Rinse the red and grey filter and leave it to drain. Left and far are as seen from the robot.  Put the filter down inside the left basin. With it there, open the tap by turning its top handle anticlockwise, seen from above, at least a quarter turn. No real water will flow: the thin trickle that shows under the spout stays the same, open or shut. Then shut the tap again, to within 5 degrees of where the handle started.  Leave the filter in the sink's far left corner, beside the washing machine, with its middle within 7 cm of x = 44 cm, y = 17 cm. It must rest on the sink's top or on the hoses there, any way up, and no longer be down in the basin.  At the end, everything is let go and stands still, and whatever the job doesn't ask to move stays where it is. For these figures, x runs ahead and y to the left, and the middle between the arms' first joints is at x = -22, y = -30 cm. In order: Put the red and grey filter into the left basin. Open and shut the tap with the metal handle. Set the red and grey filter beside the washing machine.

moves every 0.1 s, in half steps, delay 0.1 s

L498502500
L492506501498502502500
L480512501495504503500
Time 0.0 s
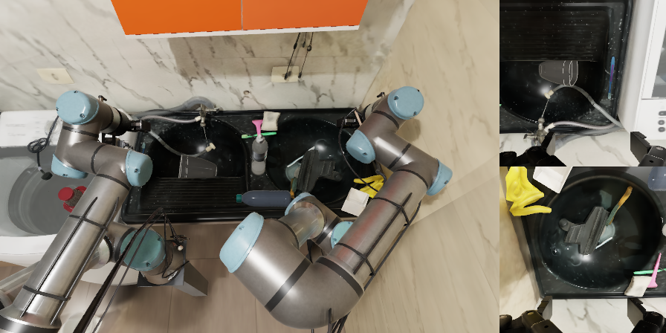C560 R588684394500588547400500500088 L401682388497588548400498497088

L465520501493506505500
L452528498491510509500
L438534498488512510500
L424542494486516510500
L408550492484518510500
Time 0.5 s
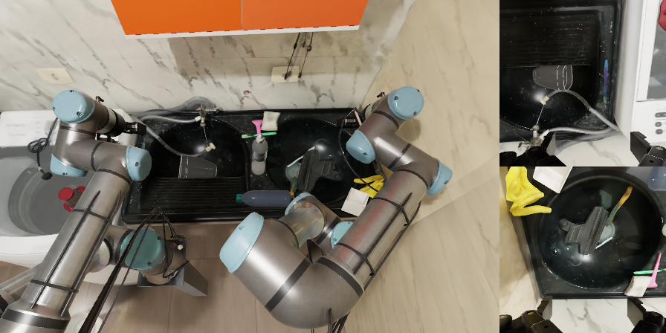C560 R588684394500588547400500500088 L395685388496589545400495501088

L397556486482522509500
L386562480482524509500
L377568472483526507500
L368572465483526505500
L361576456485528504500
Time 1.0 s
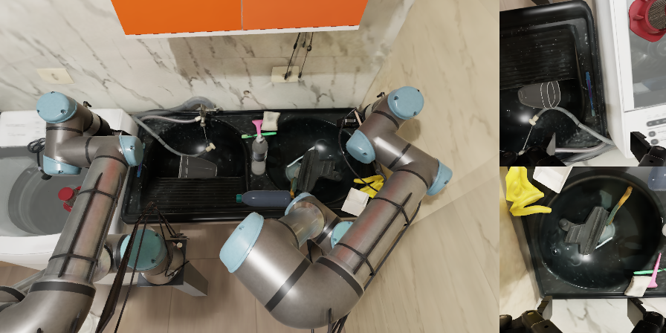C560 R588684394500588547400500500088 L380694385496593537401490513088

L359578445486528500500
L356580437488528498500
L358580427492528497500
L361580419494528497500
L366578412499528496500
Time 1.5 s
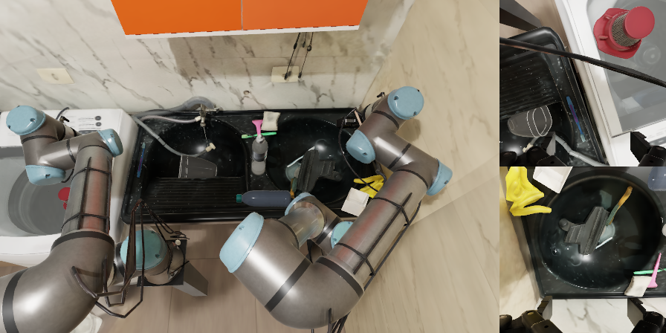C560 R588684394500588547400500500088 L359706377500595530404492528088

L373576407501526496500
L382574402505524495500
L392570402507522495500
L404564404509520497500
L415558410509518497500
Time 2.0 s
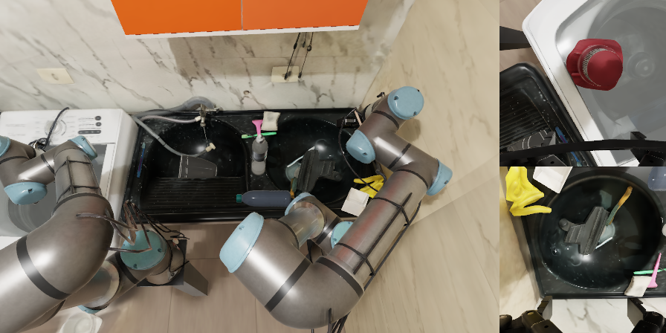C560 R588684394500588547400500500088 L340717364507595530409494541088

L428550418508516499500
L441542428508512499500
L452534442508510499500
L466524458506506499500
L478514472504504499500
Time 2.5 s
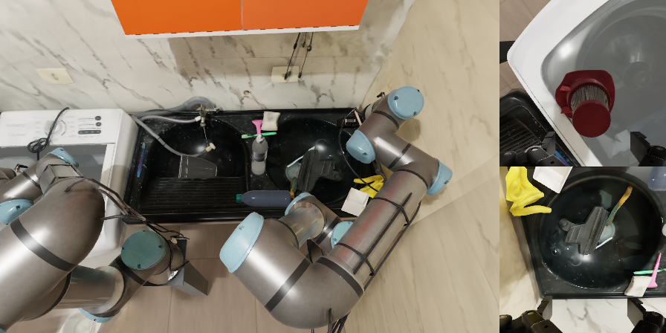C560 R588684394500588547400500500088 L330724352510594533412493547088

L488508484
L493504493
L496502497
hold
hold
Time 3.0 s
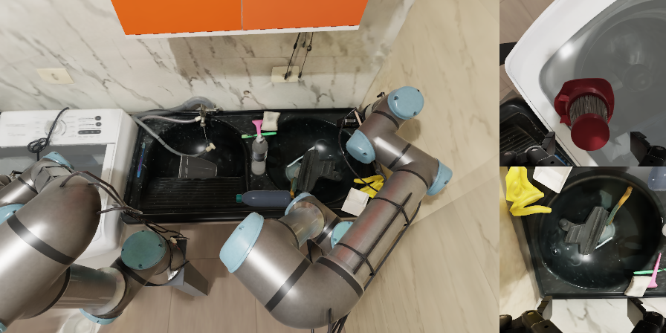C560 R588684394500588547400500500088 L328726349511593534413492548088

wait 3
L501514504
L506540513
L509552518
L512548516
L508536511
L505522505
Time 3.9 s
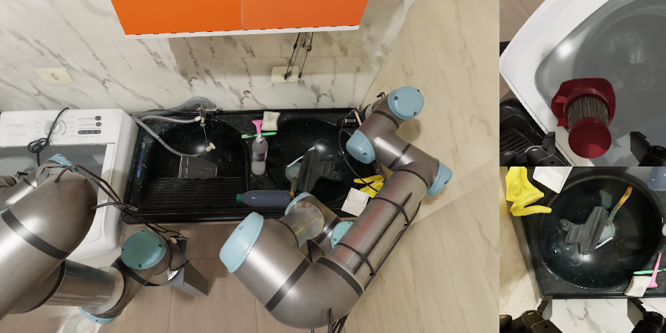C560 R588684394500588547400500500088 L328730351511593535413492548088

L504512503
L504506501
L504504501
L502502498
L502502498
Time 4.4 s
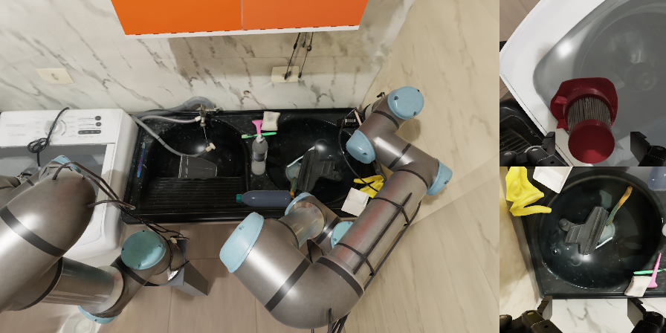C560 R588684394500588547400500500088 L329732352511593534413492548088

hold
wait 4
L500498500500500502460
L500498500500500502460
L500500500500500502460
L500500502
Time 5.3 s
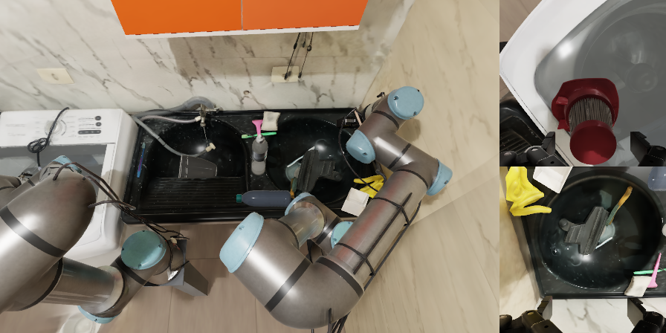C560 R588684394500588547400500500088 L329733351510593534413492548081

L500500502500500500460
L500500502500500500460
L500500500500500500460
L500500500500500500460
L500500500500500500460
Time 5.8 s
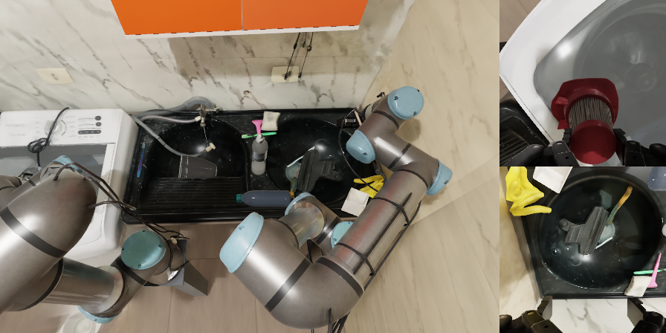C560 R588684394500588547400500500088 L329732351510593534413492548052

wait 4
L504482503
L509466506
L531444521494494499490
L553428537490490500490
L577416553486486502490
L593410563482482501490
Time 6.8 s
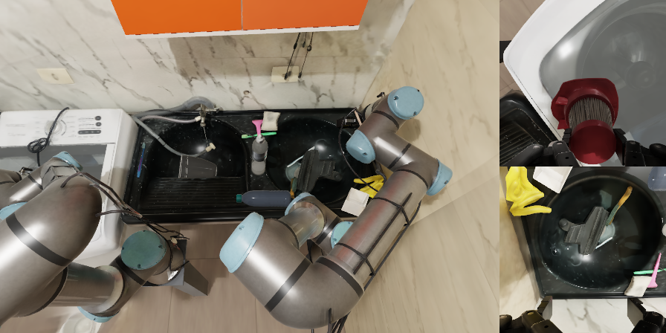C560 R588684394500588547400500500088 L331728353510594533412493547052

L604406571481480503490
L610404574479480503490
L605408569481480503490
L599414564481482503490
L572436546488486502490
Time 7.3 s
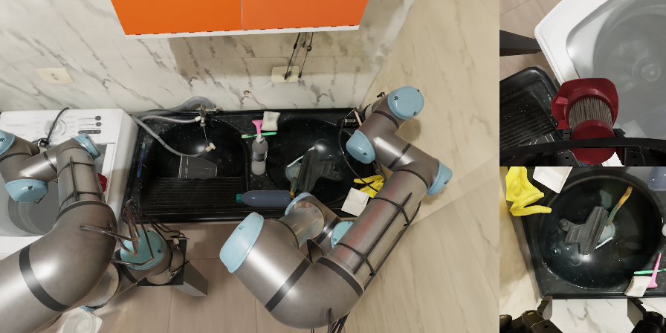C560 R588684394500588547400500500088 L347714364506597524408496539052

L548458530492492501490
L526476516496496501490
L513486508
L505492505
L502496502
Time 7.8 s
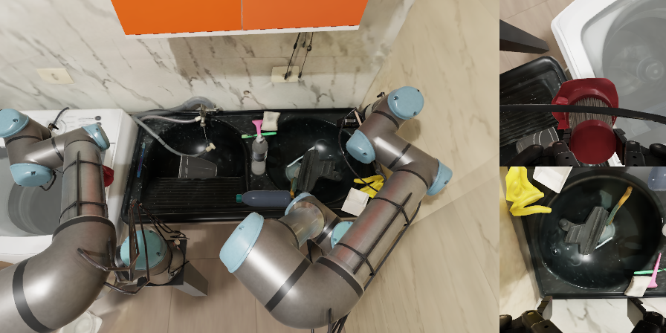C560 R588684394500588547400500500088 L354707368504598519406497535052

hold
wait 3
L501504504500498498490
L509516518496496497490
L524534540493494495490
L542556565489490492490
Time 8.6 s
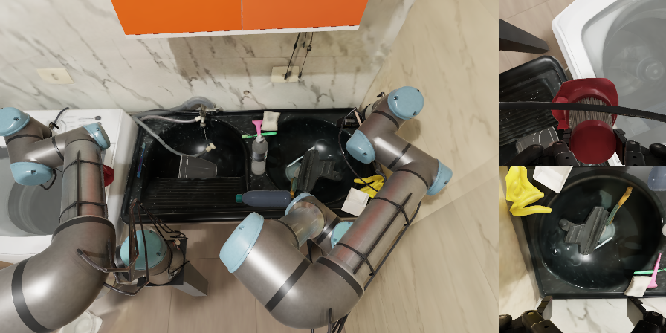C560 R588684394500588547400500500088 L355708369504598519406498534052

L563578589483486491490
L584602606479482491490
L607624618475478490490
L630642624471476491490
L651658619468472495490
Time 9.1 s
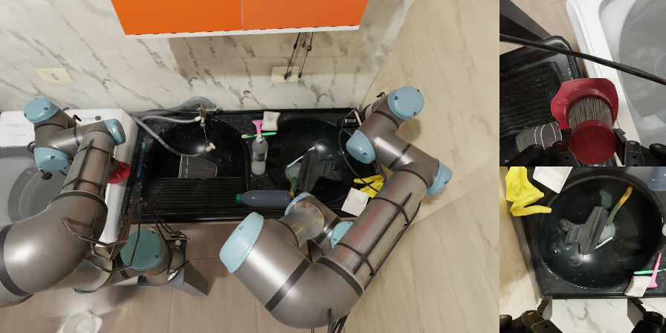C560 R588684394500588547400500500088 L365719383508599511404505527052

L669670610466472499490
L635632578474478500490
L642636565473478504490
L646638549474478508490
L658648541472478510490
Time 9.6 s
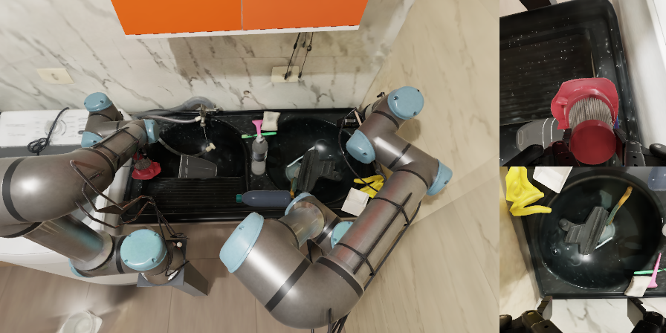C560 R588684394500588547400500500088 L386741398509600497401509513052

L661652529473478514490
L655646516475478514490
L637630503479480515490
L614608496484484514490
L582582493488488510490
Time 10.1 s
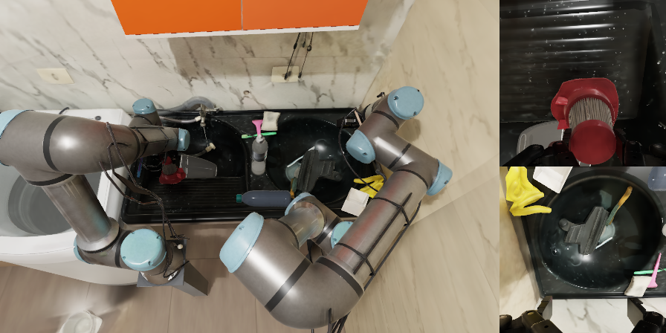C560 R588684394500588547400500500088 L409762403504599485400504501052

L552554492493492507490
L529532494495496505490
L515518494
L507510495
L503506496
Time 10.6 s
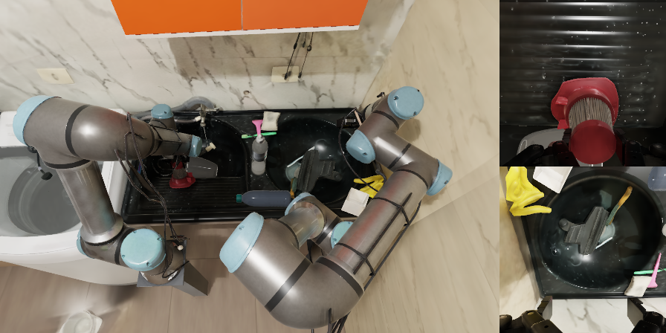C560 R588684394500588547400500500088 L417770402501598481400500497052

L500504498
L500504498
hold
hold
L500502498
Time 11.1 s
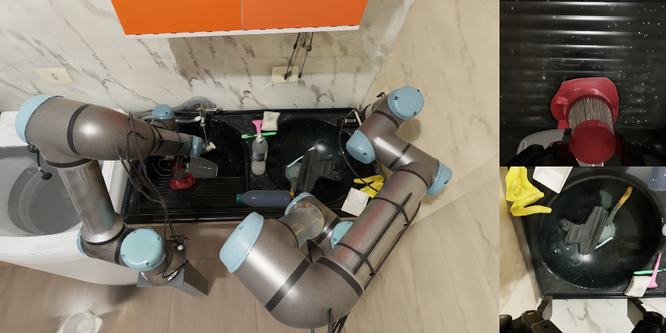C560 R588684394500588547400500500088 L418770402500598481400499497052

L500502498
L500504498
L500506498
L500504498
L500504498
L500504498
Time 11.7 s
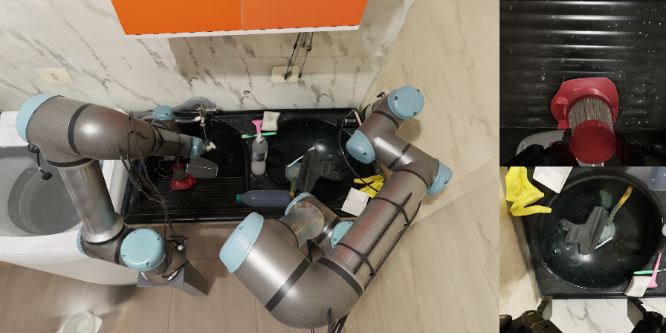C560 R588684394500588547400500500088 L418771402500598480400499497052

L501506496
L501506496
L500506498
L500506498
L500506498
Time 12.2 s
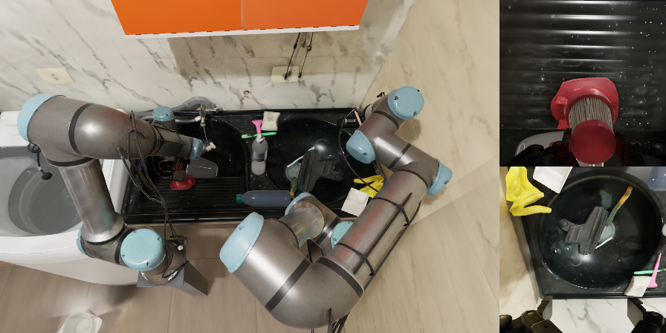C560 R588684394500588547400500500088 L418772401500598481400499497052

L500500500
hold
L500498500
L500496500
L500494502
L499494504
L499494504
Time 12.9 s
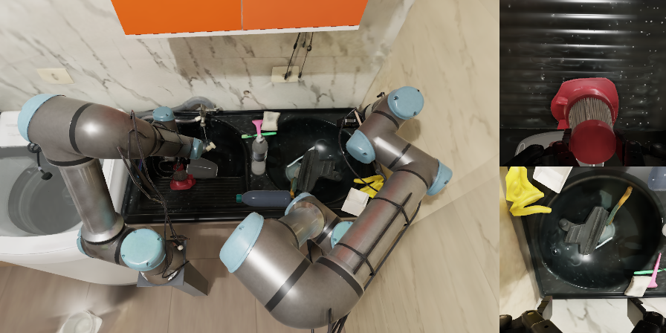C560 R588684394500588547400500500088 L418772401500598481400499497052

L499494504
L501494504502500500532
L499494504502500500532
L499496504502500500532
L500498502500500500532
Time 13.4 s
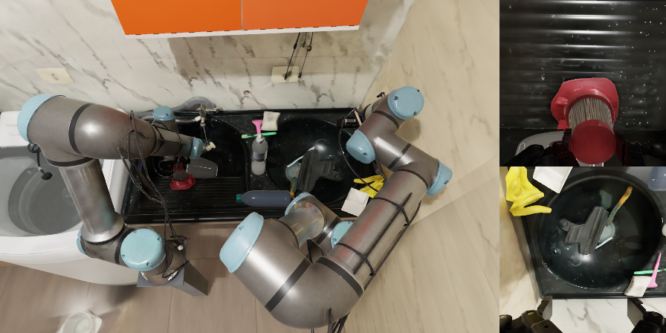C560 R588684394500588547400500500088 L418772402500598481400499497055

L500498502500500500525
L500500500500500500511
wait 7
L503480507
L504460513
L517436543502498500500
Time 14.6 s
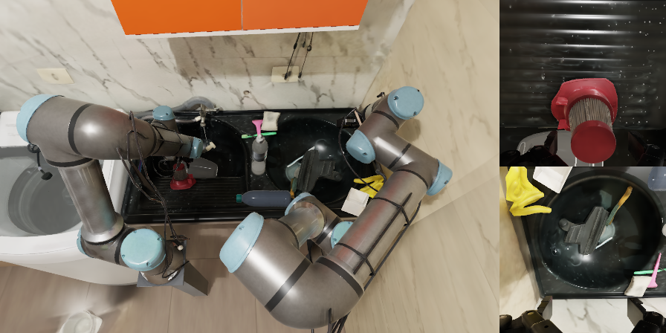C560 R588684394500588547400500500088 L418771402500598481400499497084

L529416571506496499500
L545406600510494500492
L554400620512492500492
L560398633514490500488
L563398641514490500488
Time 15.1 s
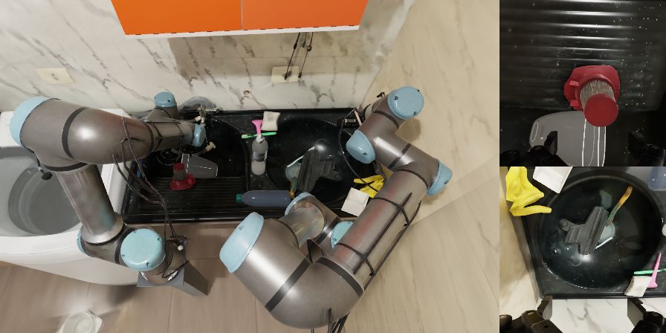C560 R588684394500588547400500500088 L421761411500599483400499495084

L550420609510492502491
L550422609510492502492
L551422613510492502500
L557414624512492502492
L562408635514492500500
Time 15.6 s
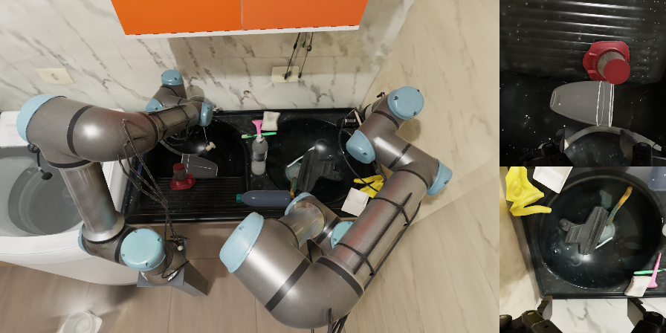C560 R588684394500588547400500500088 L430747431500600490401499490068

L565402640514490500492
L550424607510492500492
L550424609510492502500
L547428603510492502494
L548428605510494502500
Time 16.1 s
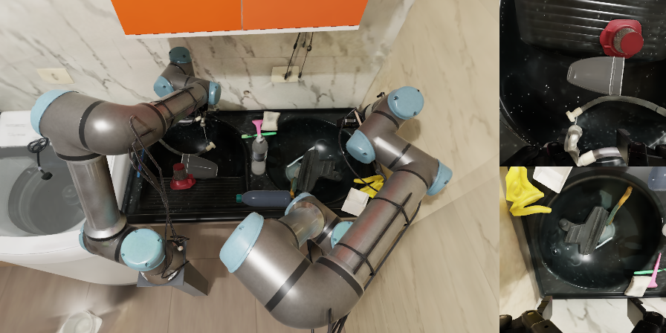C560 R588684394500588547400500500088 L438735448500600496401500486060

L538444581508494501500
L527462557506496501500
L515478533
L510490516
L505494507
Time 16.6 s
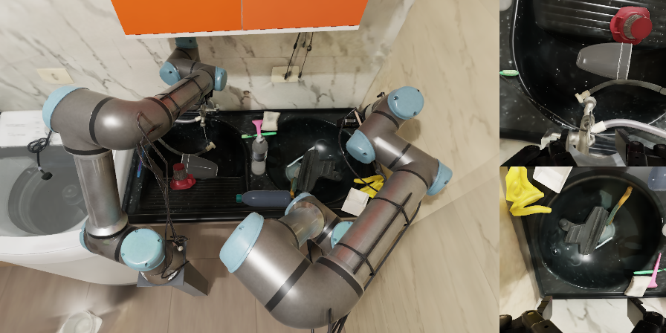C560 R588684394500588547400500500088 L443726460500600500402500483058

L503498505
hold
hold
hold
hold
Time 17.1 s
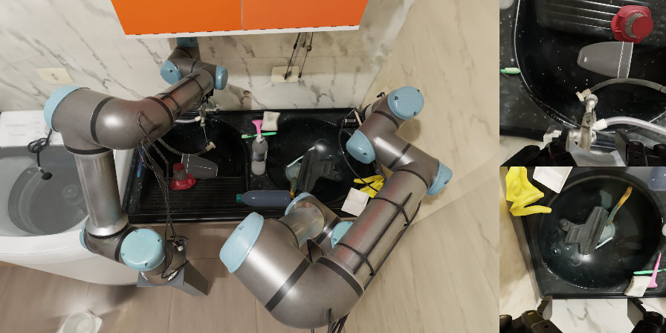C560 R588684394500588547400500500088 L444726461500600501402500482058

hold
L499520496
L499554492
L498572489
L500564490
L499546492
L499526494
L499514496
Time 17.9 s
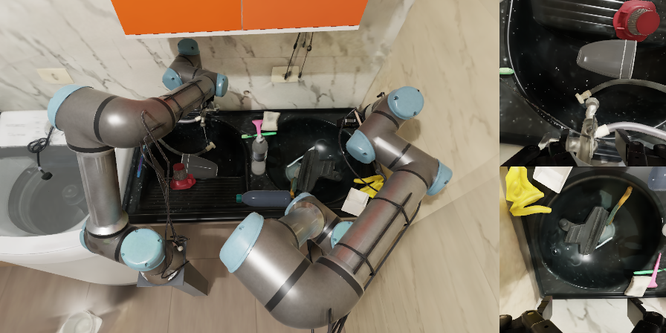C560 R588684394500588547400500500088 L444733460500600501402500482058

L500508498
hold
hold
hold
hold
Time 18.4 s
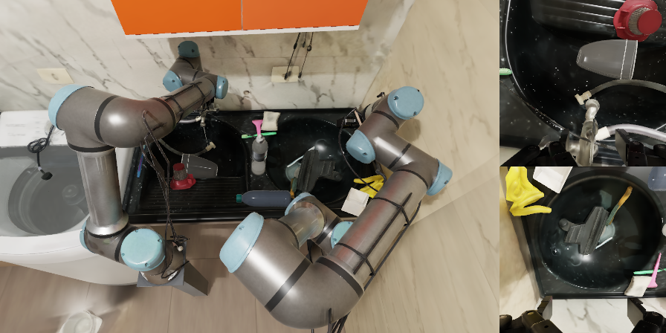C560 R588684394500588547400500500088 L444735460500600501402500482058

hold
L500496500498500500460
L500496500498500500460
L500496500498500500460
hold
L498500502500500500469
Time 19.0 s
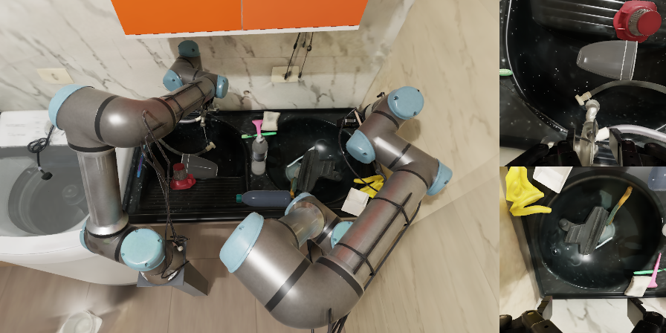C560 R588684394500588547400500500088 L444735459500600500402500482044

L498500502500500500483
L498502502500500500495
L498502500500500500495
L500500500
hold
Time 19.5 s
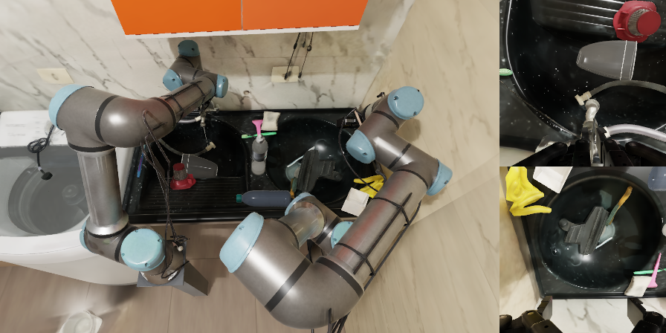C560 R588684394500588547400500500088 L444735460500600500402500482013

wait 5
L500500500500472500500
L500500500500444500500
L500500500500402500500
L500500500500368500500
L500500500500340500500
L500500500500322500500
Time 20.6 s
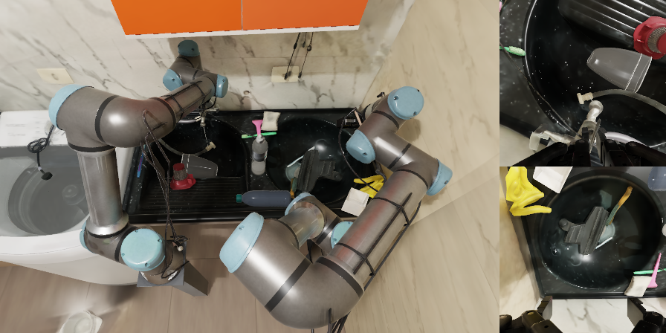C560 R588684394500588547400500500088 L444735460500600500410500457013

L500500500500312500500
L500500500500304500500
L500500500502300500500
L500500500502296500500
L500498500502304500500
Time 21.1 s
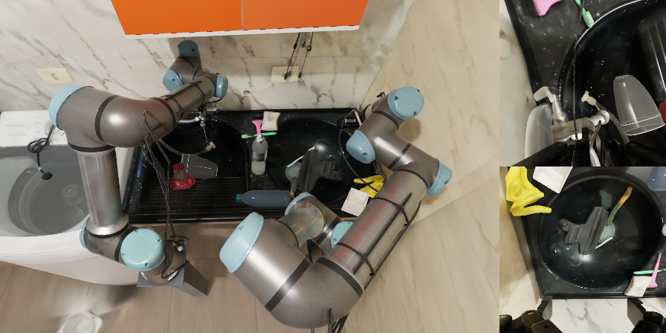C560 R588684394500588547400500500088 L444735460500600499483499402013

L500498500500312500500
L500498500500352500500
L500498500500392500500
L500498500500432500500
L500498498500464500500
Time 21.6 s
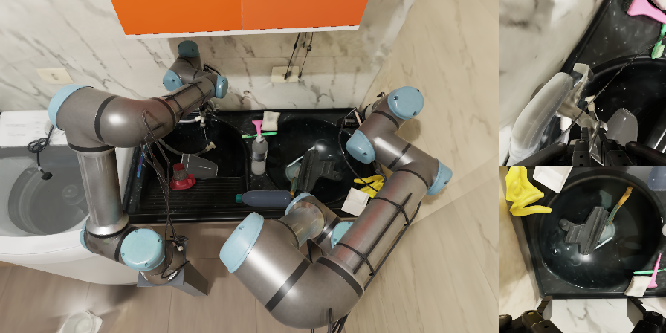C560 R588684394500588547400500500088 L444735460500600500554500416013

L500498498500482500500
L500498498500492500500
hold
hold
hold
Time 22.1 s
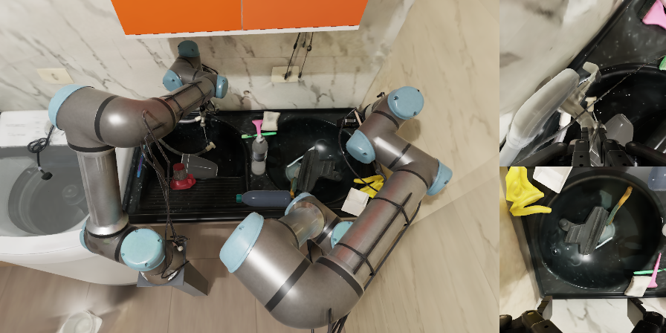C560 R588684394500588547400500500088 L444735460500600500567500426013

L500500500500532500500
L500500500500564500500
L500500500500604500500
L500500500500634500500
L500500500500652500500
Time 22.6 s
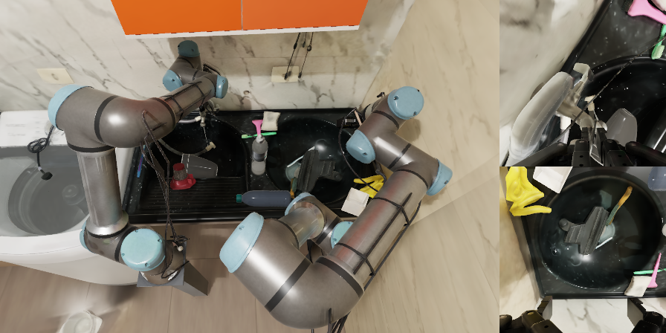C560 R588684394500588547400500500088 L444735460500600500555500416013

L500500500500664500500
L500500500500668500500
L500500502500672500500
L500500502500672500500
L500500502500674500500
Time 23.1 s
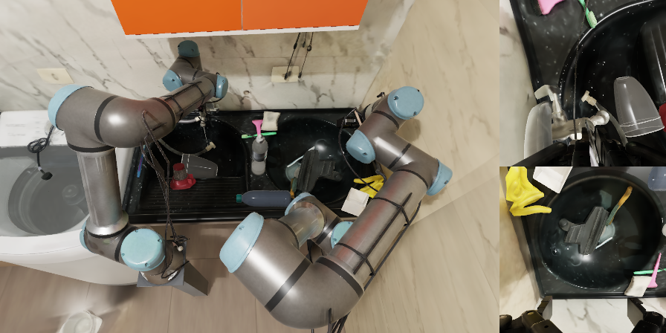C560 R588684394500588547400500500088 L444735459500600500469500405013

L500500502500674500500
L500500502500676500500
L500502502500678500500
L500502502500678500500
L500502502500658500500
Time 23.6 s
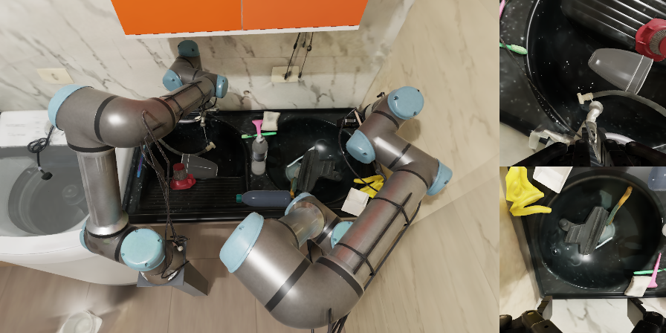C560 R588684394500588547400500500088 L444735459500600500407500462013

L500502502500638500500
L500502502500600500500
L500502502500564500500
L500502502500536500500
L500502502500518500500
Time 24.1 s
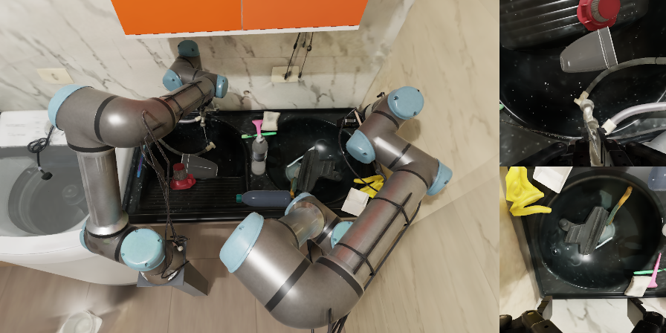C560 R588684394500588547400500500088 L444734459500600500403500525013

L500502502500508500500
hold
hold
hold
hold
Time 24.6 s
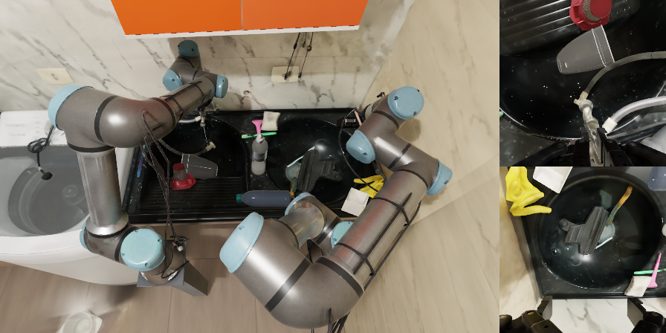C560 R588684394500588547400500500088 L444734459500600500405500530014

L500498502500498500522
L500496502500498500522
L500484502500498500540
L500472502500498500540
L500460500500498500540
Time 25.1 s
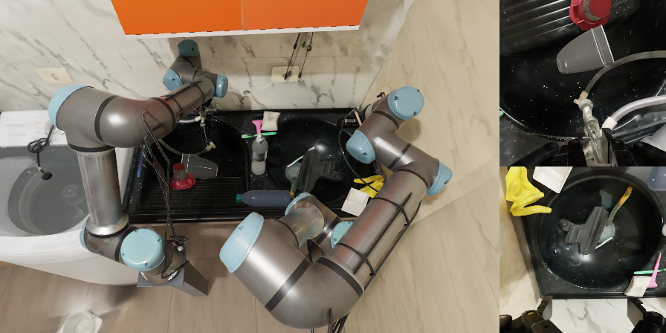C560 R588684394500588547400500500088 L444734460500600500405500531031

L500450500500498500540
L500458500500498500539
L500470500500498500534
L500480500500498500523
L500488500500498500513
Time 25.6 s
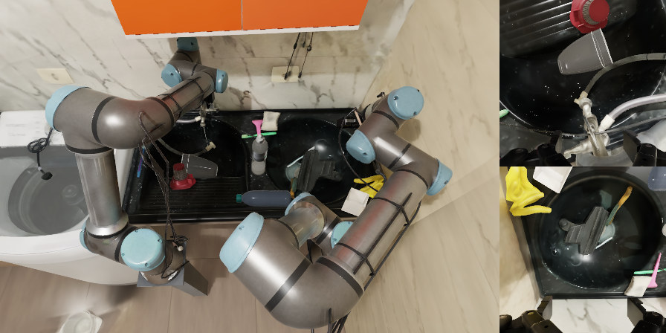C560 R588684394500588547400500500088 L444729460500600500405500531080

L500492500
L500494500
hold
hold
hold
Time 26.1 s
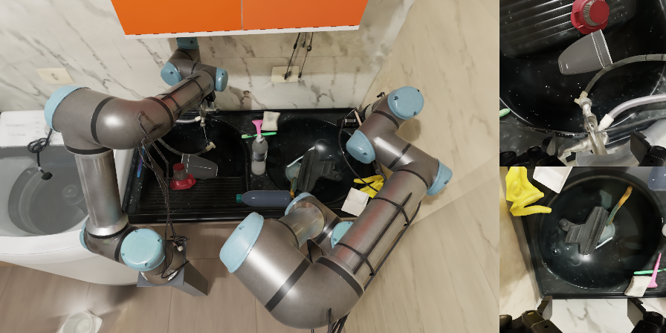C560 R588684394500588547400500500088 L444728460500600500405500530088

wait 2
L493512491
L475540464496492499500
L452578422490484500500
L423616370484472501500
L401648320477464503500
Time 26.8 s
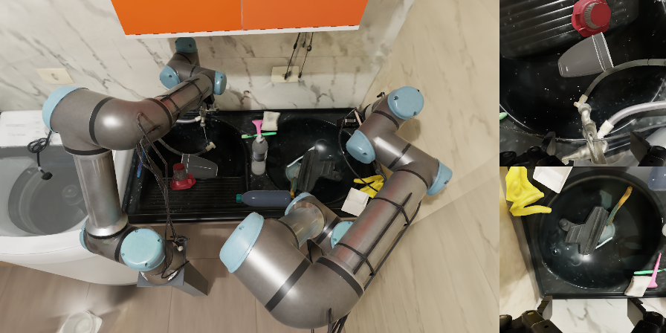C560 R588684394500588547400500500088 L441731456500600498404500527088

L417622345482470501500
L408630315479466503500
L405630295477462503500
L425602334481470503500
L425600320481468503500
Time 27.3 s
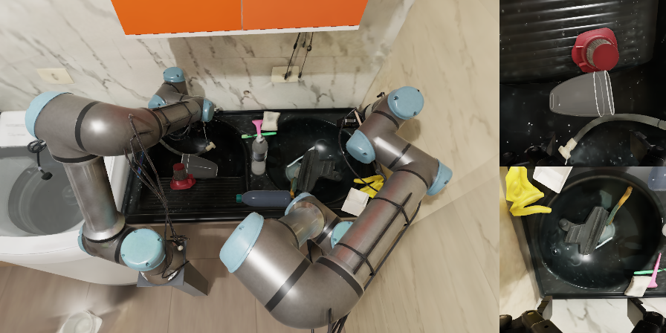C560 R588684394500588547400500500088 L428751430500599488401501510088

L432588329483472503500
L444572354486476502500
L460550392489484502500
L474530433494490501500
L486516463496494499500
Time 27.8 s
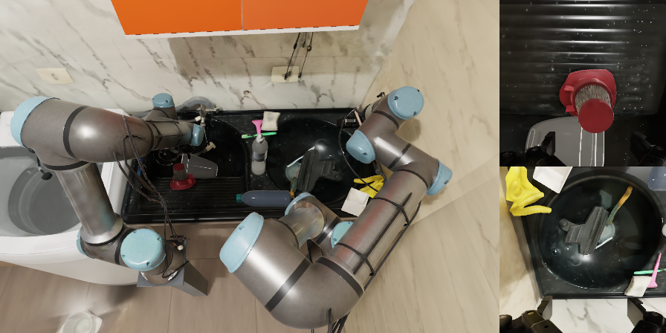C560 R588684394500588547400500500088 L419763408501598480400500496088

L493508481
L497504491
L499502496
hold
hold
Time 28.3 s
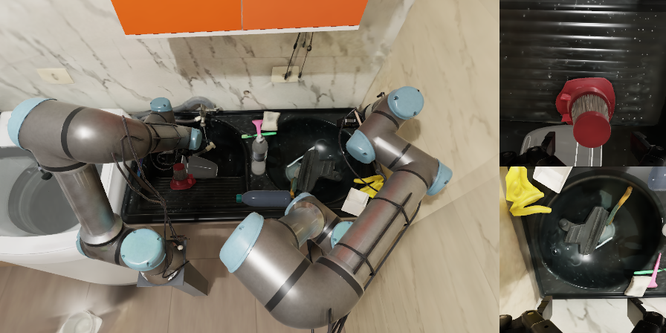C560 R588684394500588547400500500088 L418765404501598478400500494088

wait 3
L501516496
L500544488502502500500
L499558484
L499552484
L500538488
L499522492
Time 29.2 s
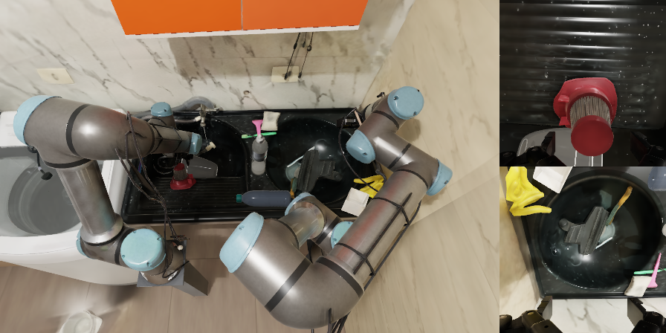C560 R588684394500588547400500500088 L417769403502598479400501494088

L501512496
L500506498
hold
hold
hold
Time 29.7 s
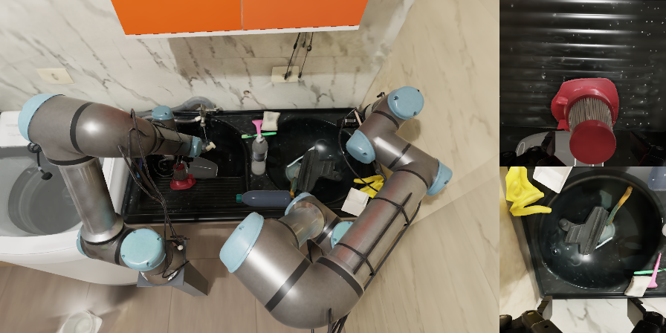C560 R588684394500588547400500500088 L417772402501598479400500495088

hold
hold
L500496502
L502496502
hold
hold
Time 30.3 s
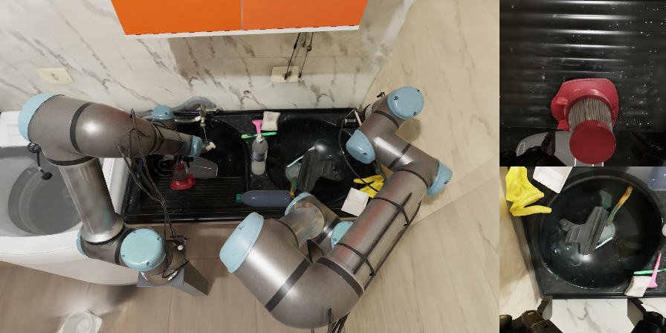C560 R588684394500588547400500500088 L417772402501598479400500495088

hold
hold
hold
L500502500500500500460
L500502500500500500460
L500502500500500500460
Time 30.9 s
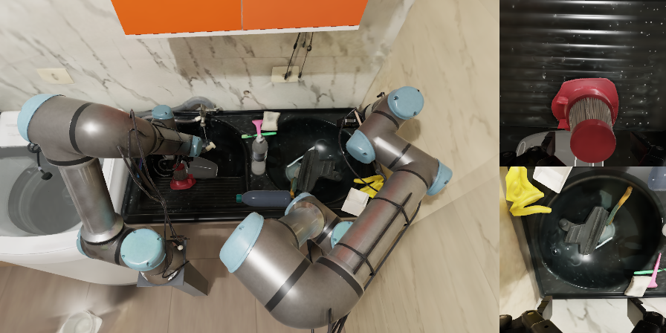C560 R588684394500588547400500500088 L417772402501598479400500495088

hold
L498502498500500500460
L498502498500500500460
L498502498500500500460
L498502498500500500460
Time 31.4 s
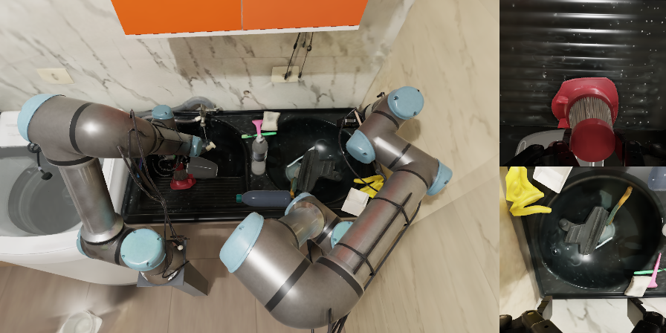C560 R588684394500588547400500500088 L418772402501598480400500495052

L498502498498500500460
hold
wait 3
L496480497
L494460501
L475434520512502502490
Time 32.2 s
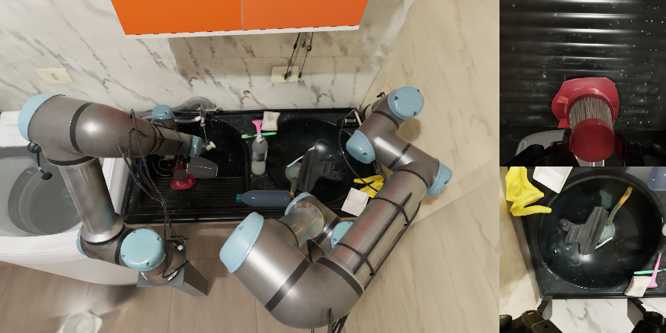C560 R588684394500588547400500500088 L418772402502598479400501495052

L455412543524502504490
L429404568538502504490
L410400585548504505490
L398400595554504506490
L389400602556504507490
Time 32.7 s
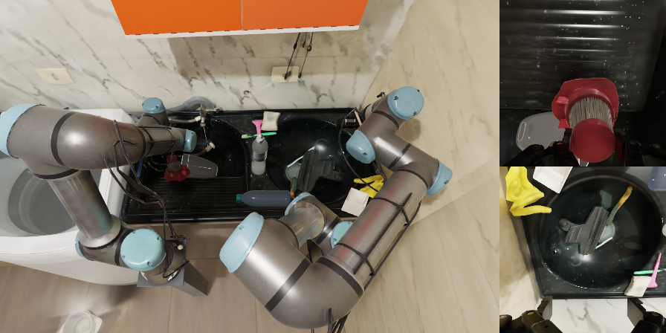C560 R588684394500588547400500500088 L410760409500600492400500496052

L386400604558504507490
L411422579544502505490
L410422581546502505490
L408420583546502505490
L399414591552502506490
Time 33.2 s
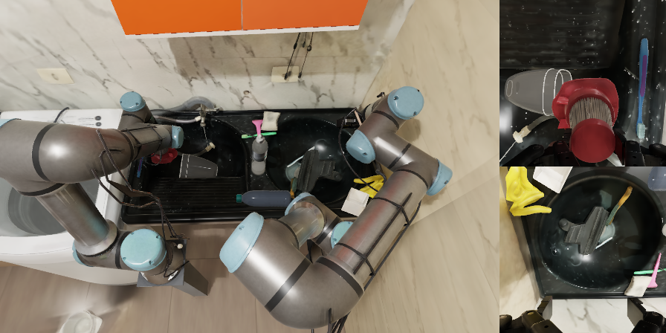C560 R588684394500588547400500500088 L396747423498598518400498498052

L391406598556504507490
L386400604558504507490
L391406598556504507490
L399412591552504506490
L425434567538502504490
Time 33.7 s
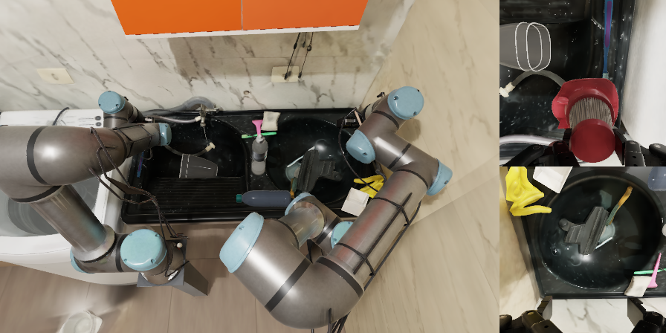C560 R588684394500588547400500500088 L381734437496589545400496499052

L448456545524500504490
L470474526514500502490
L484486514506500501490
L491492507
L493494503
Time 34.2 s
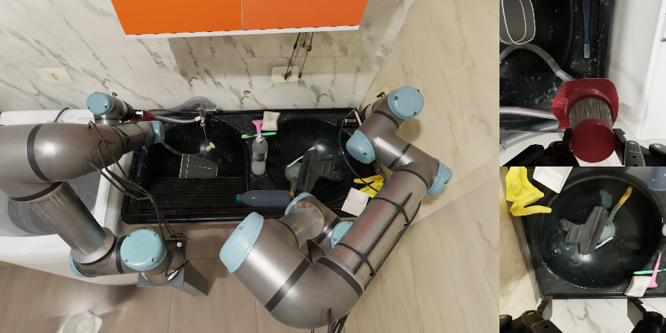C560 R588684394500588547400500500088 L373728444495583556400494499052

L496496501
hold
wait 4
L502530500
L502584498502504500490
L503612496
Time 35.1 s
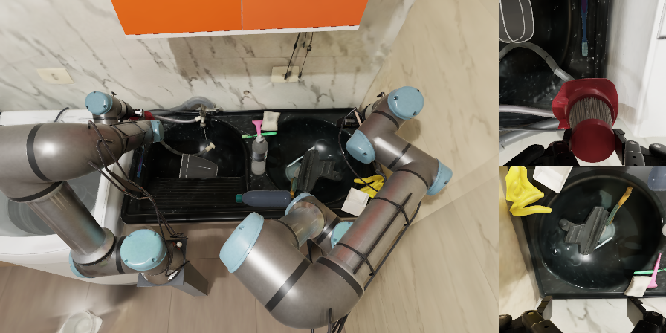C560 R588684394500588547400500500088 L372728445495583556400494499052

L503600494
L501572494
L501542496
L500522498
L500512498
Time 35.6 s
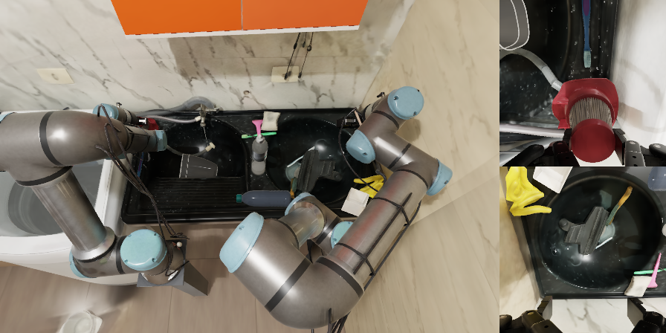C560 R588684394500588547400500500088 L373740444495582557400494500052

L500506498
hold
hold
hold
hold
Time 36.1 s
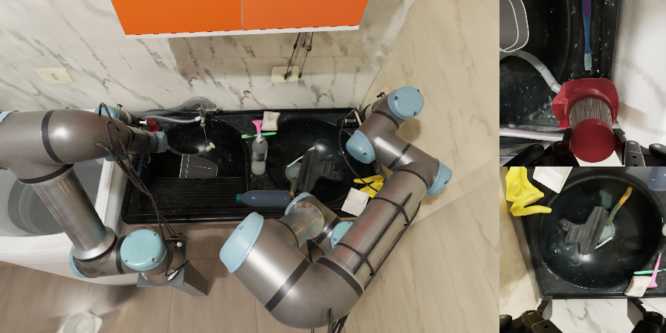C560 R588684394500588547400500500088 L373742444495582557400494500052

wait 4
L500500502
L500504502
L500506502
L500508502
L500508500
L500510500
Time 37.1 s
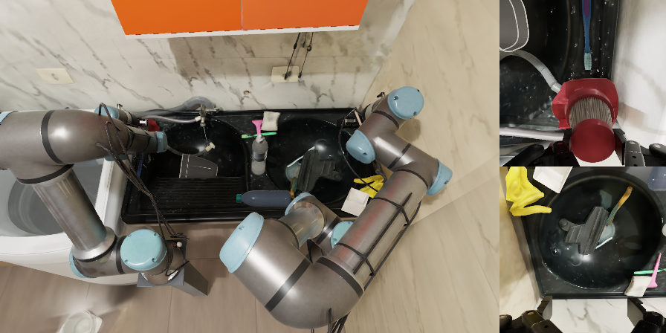C560 R588684394500588547400500500088 L373742444495582557400494500052

L500510500
L500512500
L498512500
L498510498
L498510498
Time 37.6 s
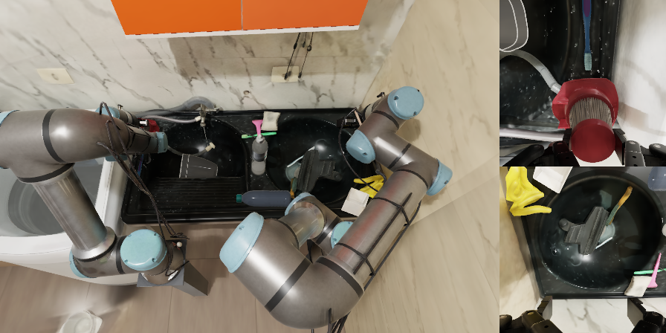C560 R588684394500588547400500500088 L373742444495582557400494500052

L500510498
L500512498
L500514498
L500500500
hold
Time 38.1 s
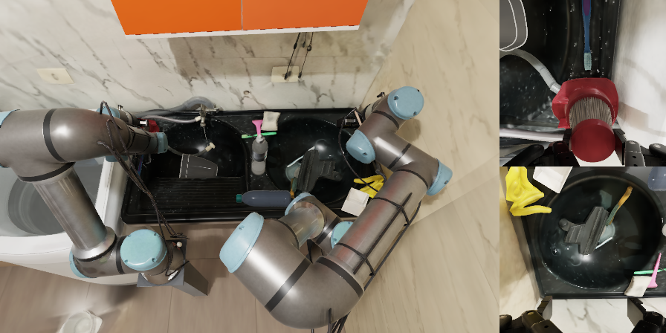C560 R588684394500588547400500500088 L373743445495582557400494500052

L500498500
L500496500
hold
hold
L500498500502500500532
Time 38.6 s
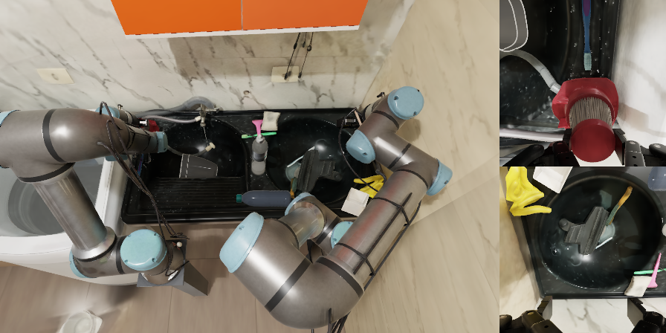C560 R588684394500588547400500500088 L373742445495582557400494500052

L500500500502500500532
L500500500502500500532
L500502498500500500532
L500504498500500500526
L500504498500500500511
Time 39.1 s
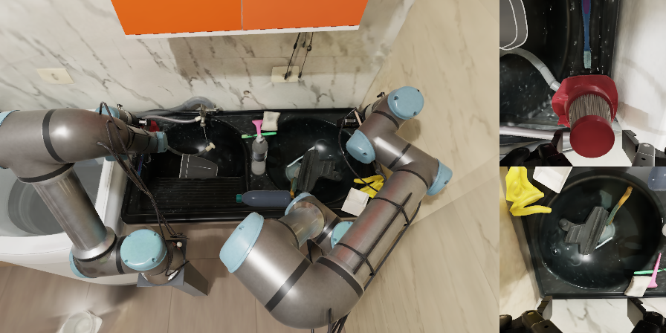C560 R588684394500588547400500500088 L373742445495582558400494500072

hold
hold
hold
hold
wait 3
L501486492500500500460
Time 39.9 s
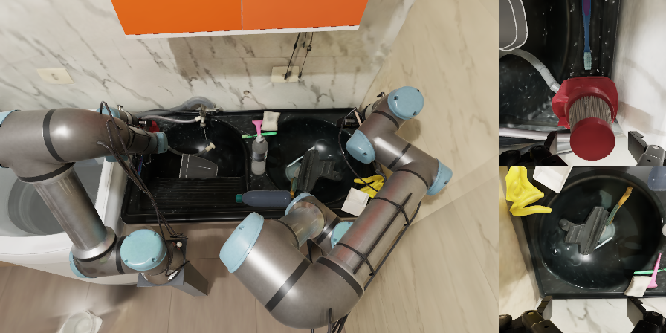C560 R588684394500588547400500500088 L373742444495582558400494500083

L503472482500500500460
L503450466500500500473
L504430452500500500474
L505418444500500500519
L505414440500500500532
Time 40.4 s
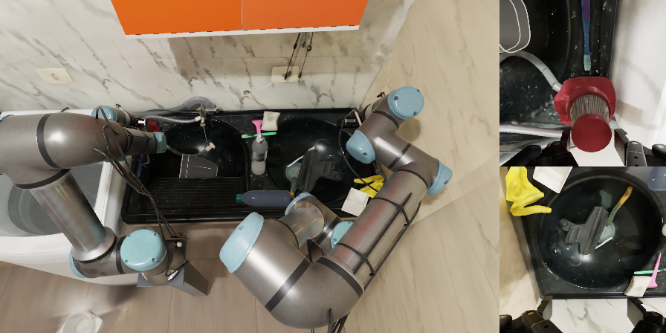C560 R588684394500588547400500500088 L373738441495582557400494500055

L504432452500500500533
L503454466500500500531
L501474480500500500517
L500486490
L499494496
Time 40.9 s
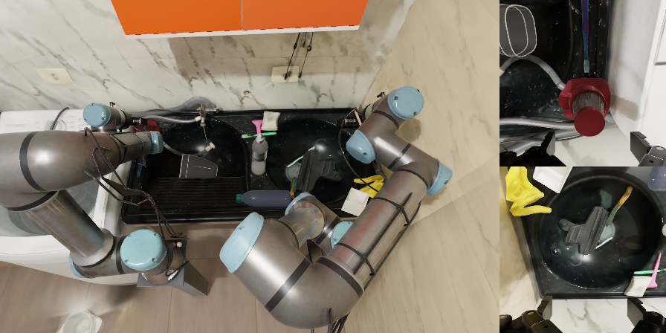C560 R588684394500588547400500500088 L374729435495582557400494500088

L498496498
hold
hold
hold
hold
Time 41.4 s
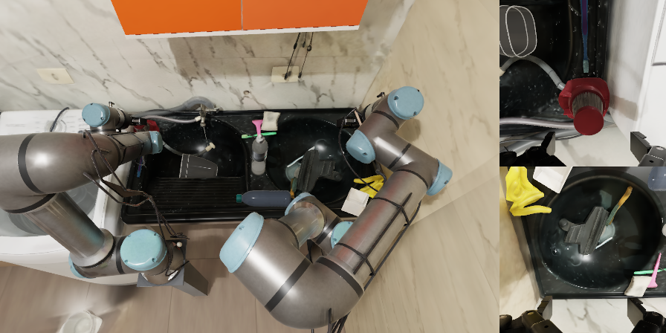C560 R588684394500588547400500500088 L373728434495582557400494500088

hold
hold
hold
hold
hold
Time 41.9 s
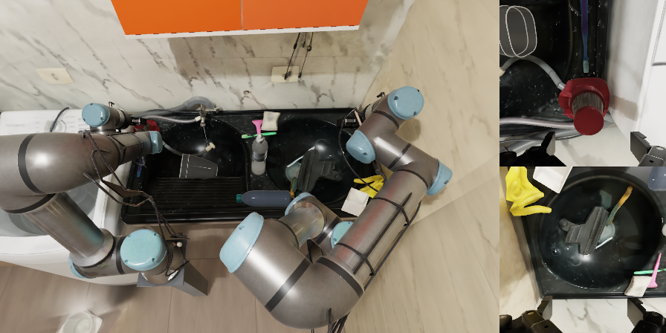C560 R588684394500588547400500500088 L373728434495582557400494500088

hold
hold
hold
hold
hold
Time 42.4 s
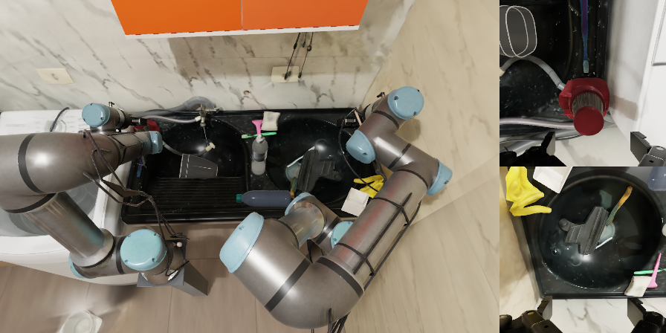C560 R588684394500588547400500500088 L373728434495582557400494500088

done
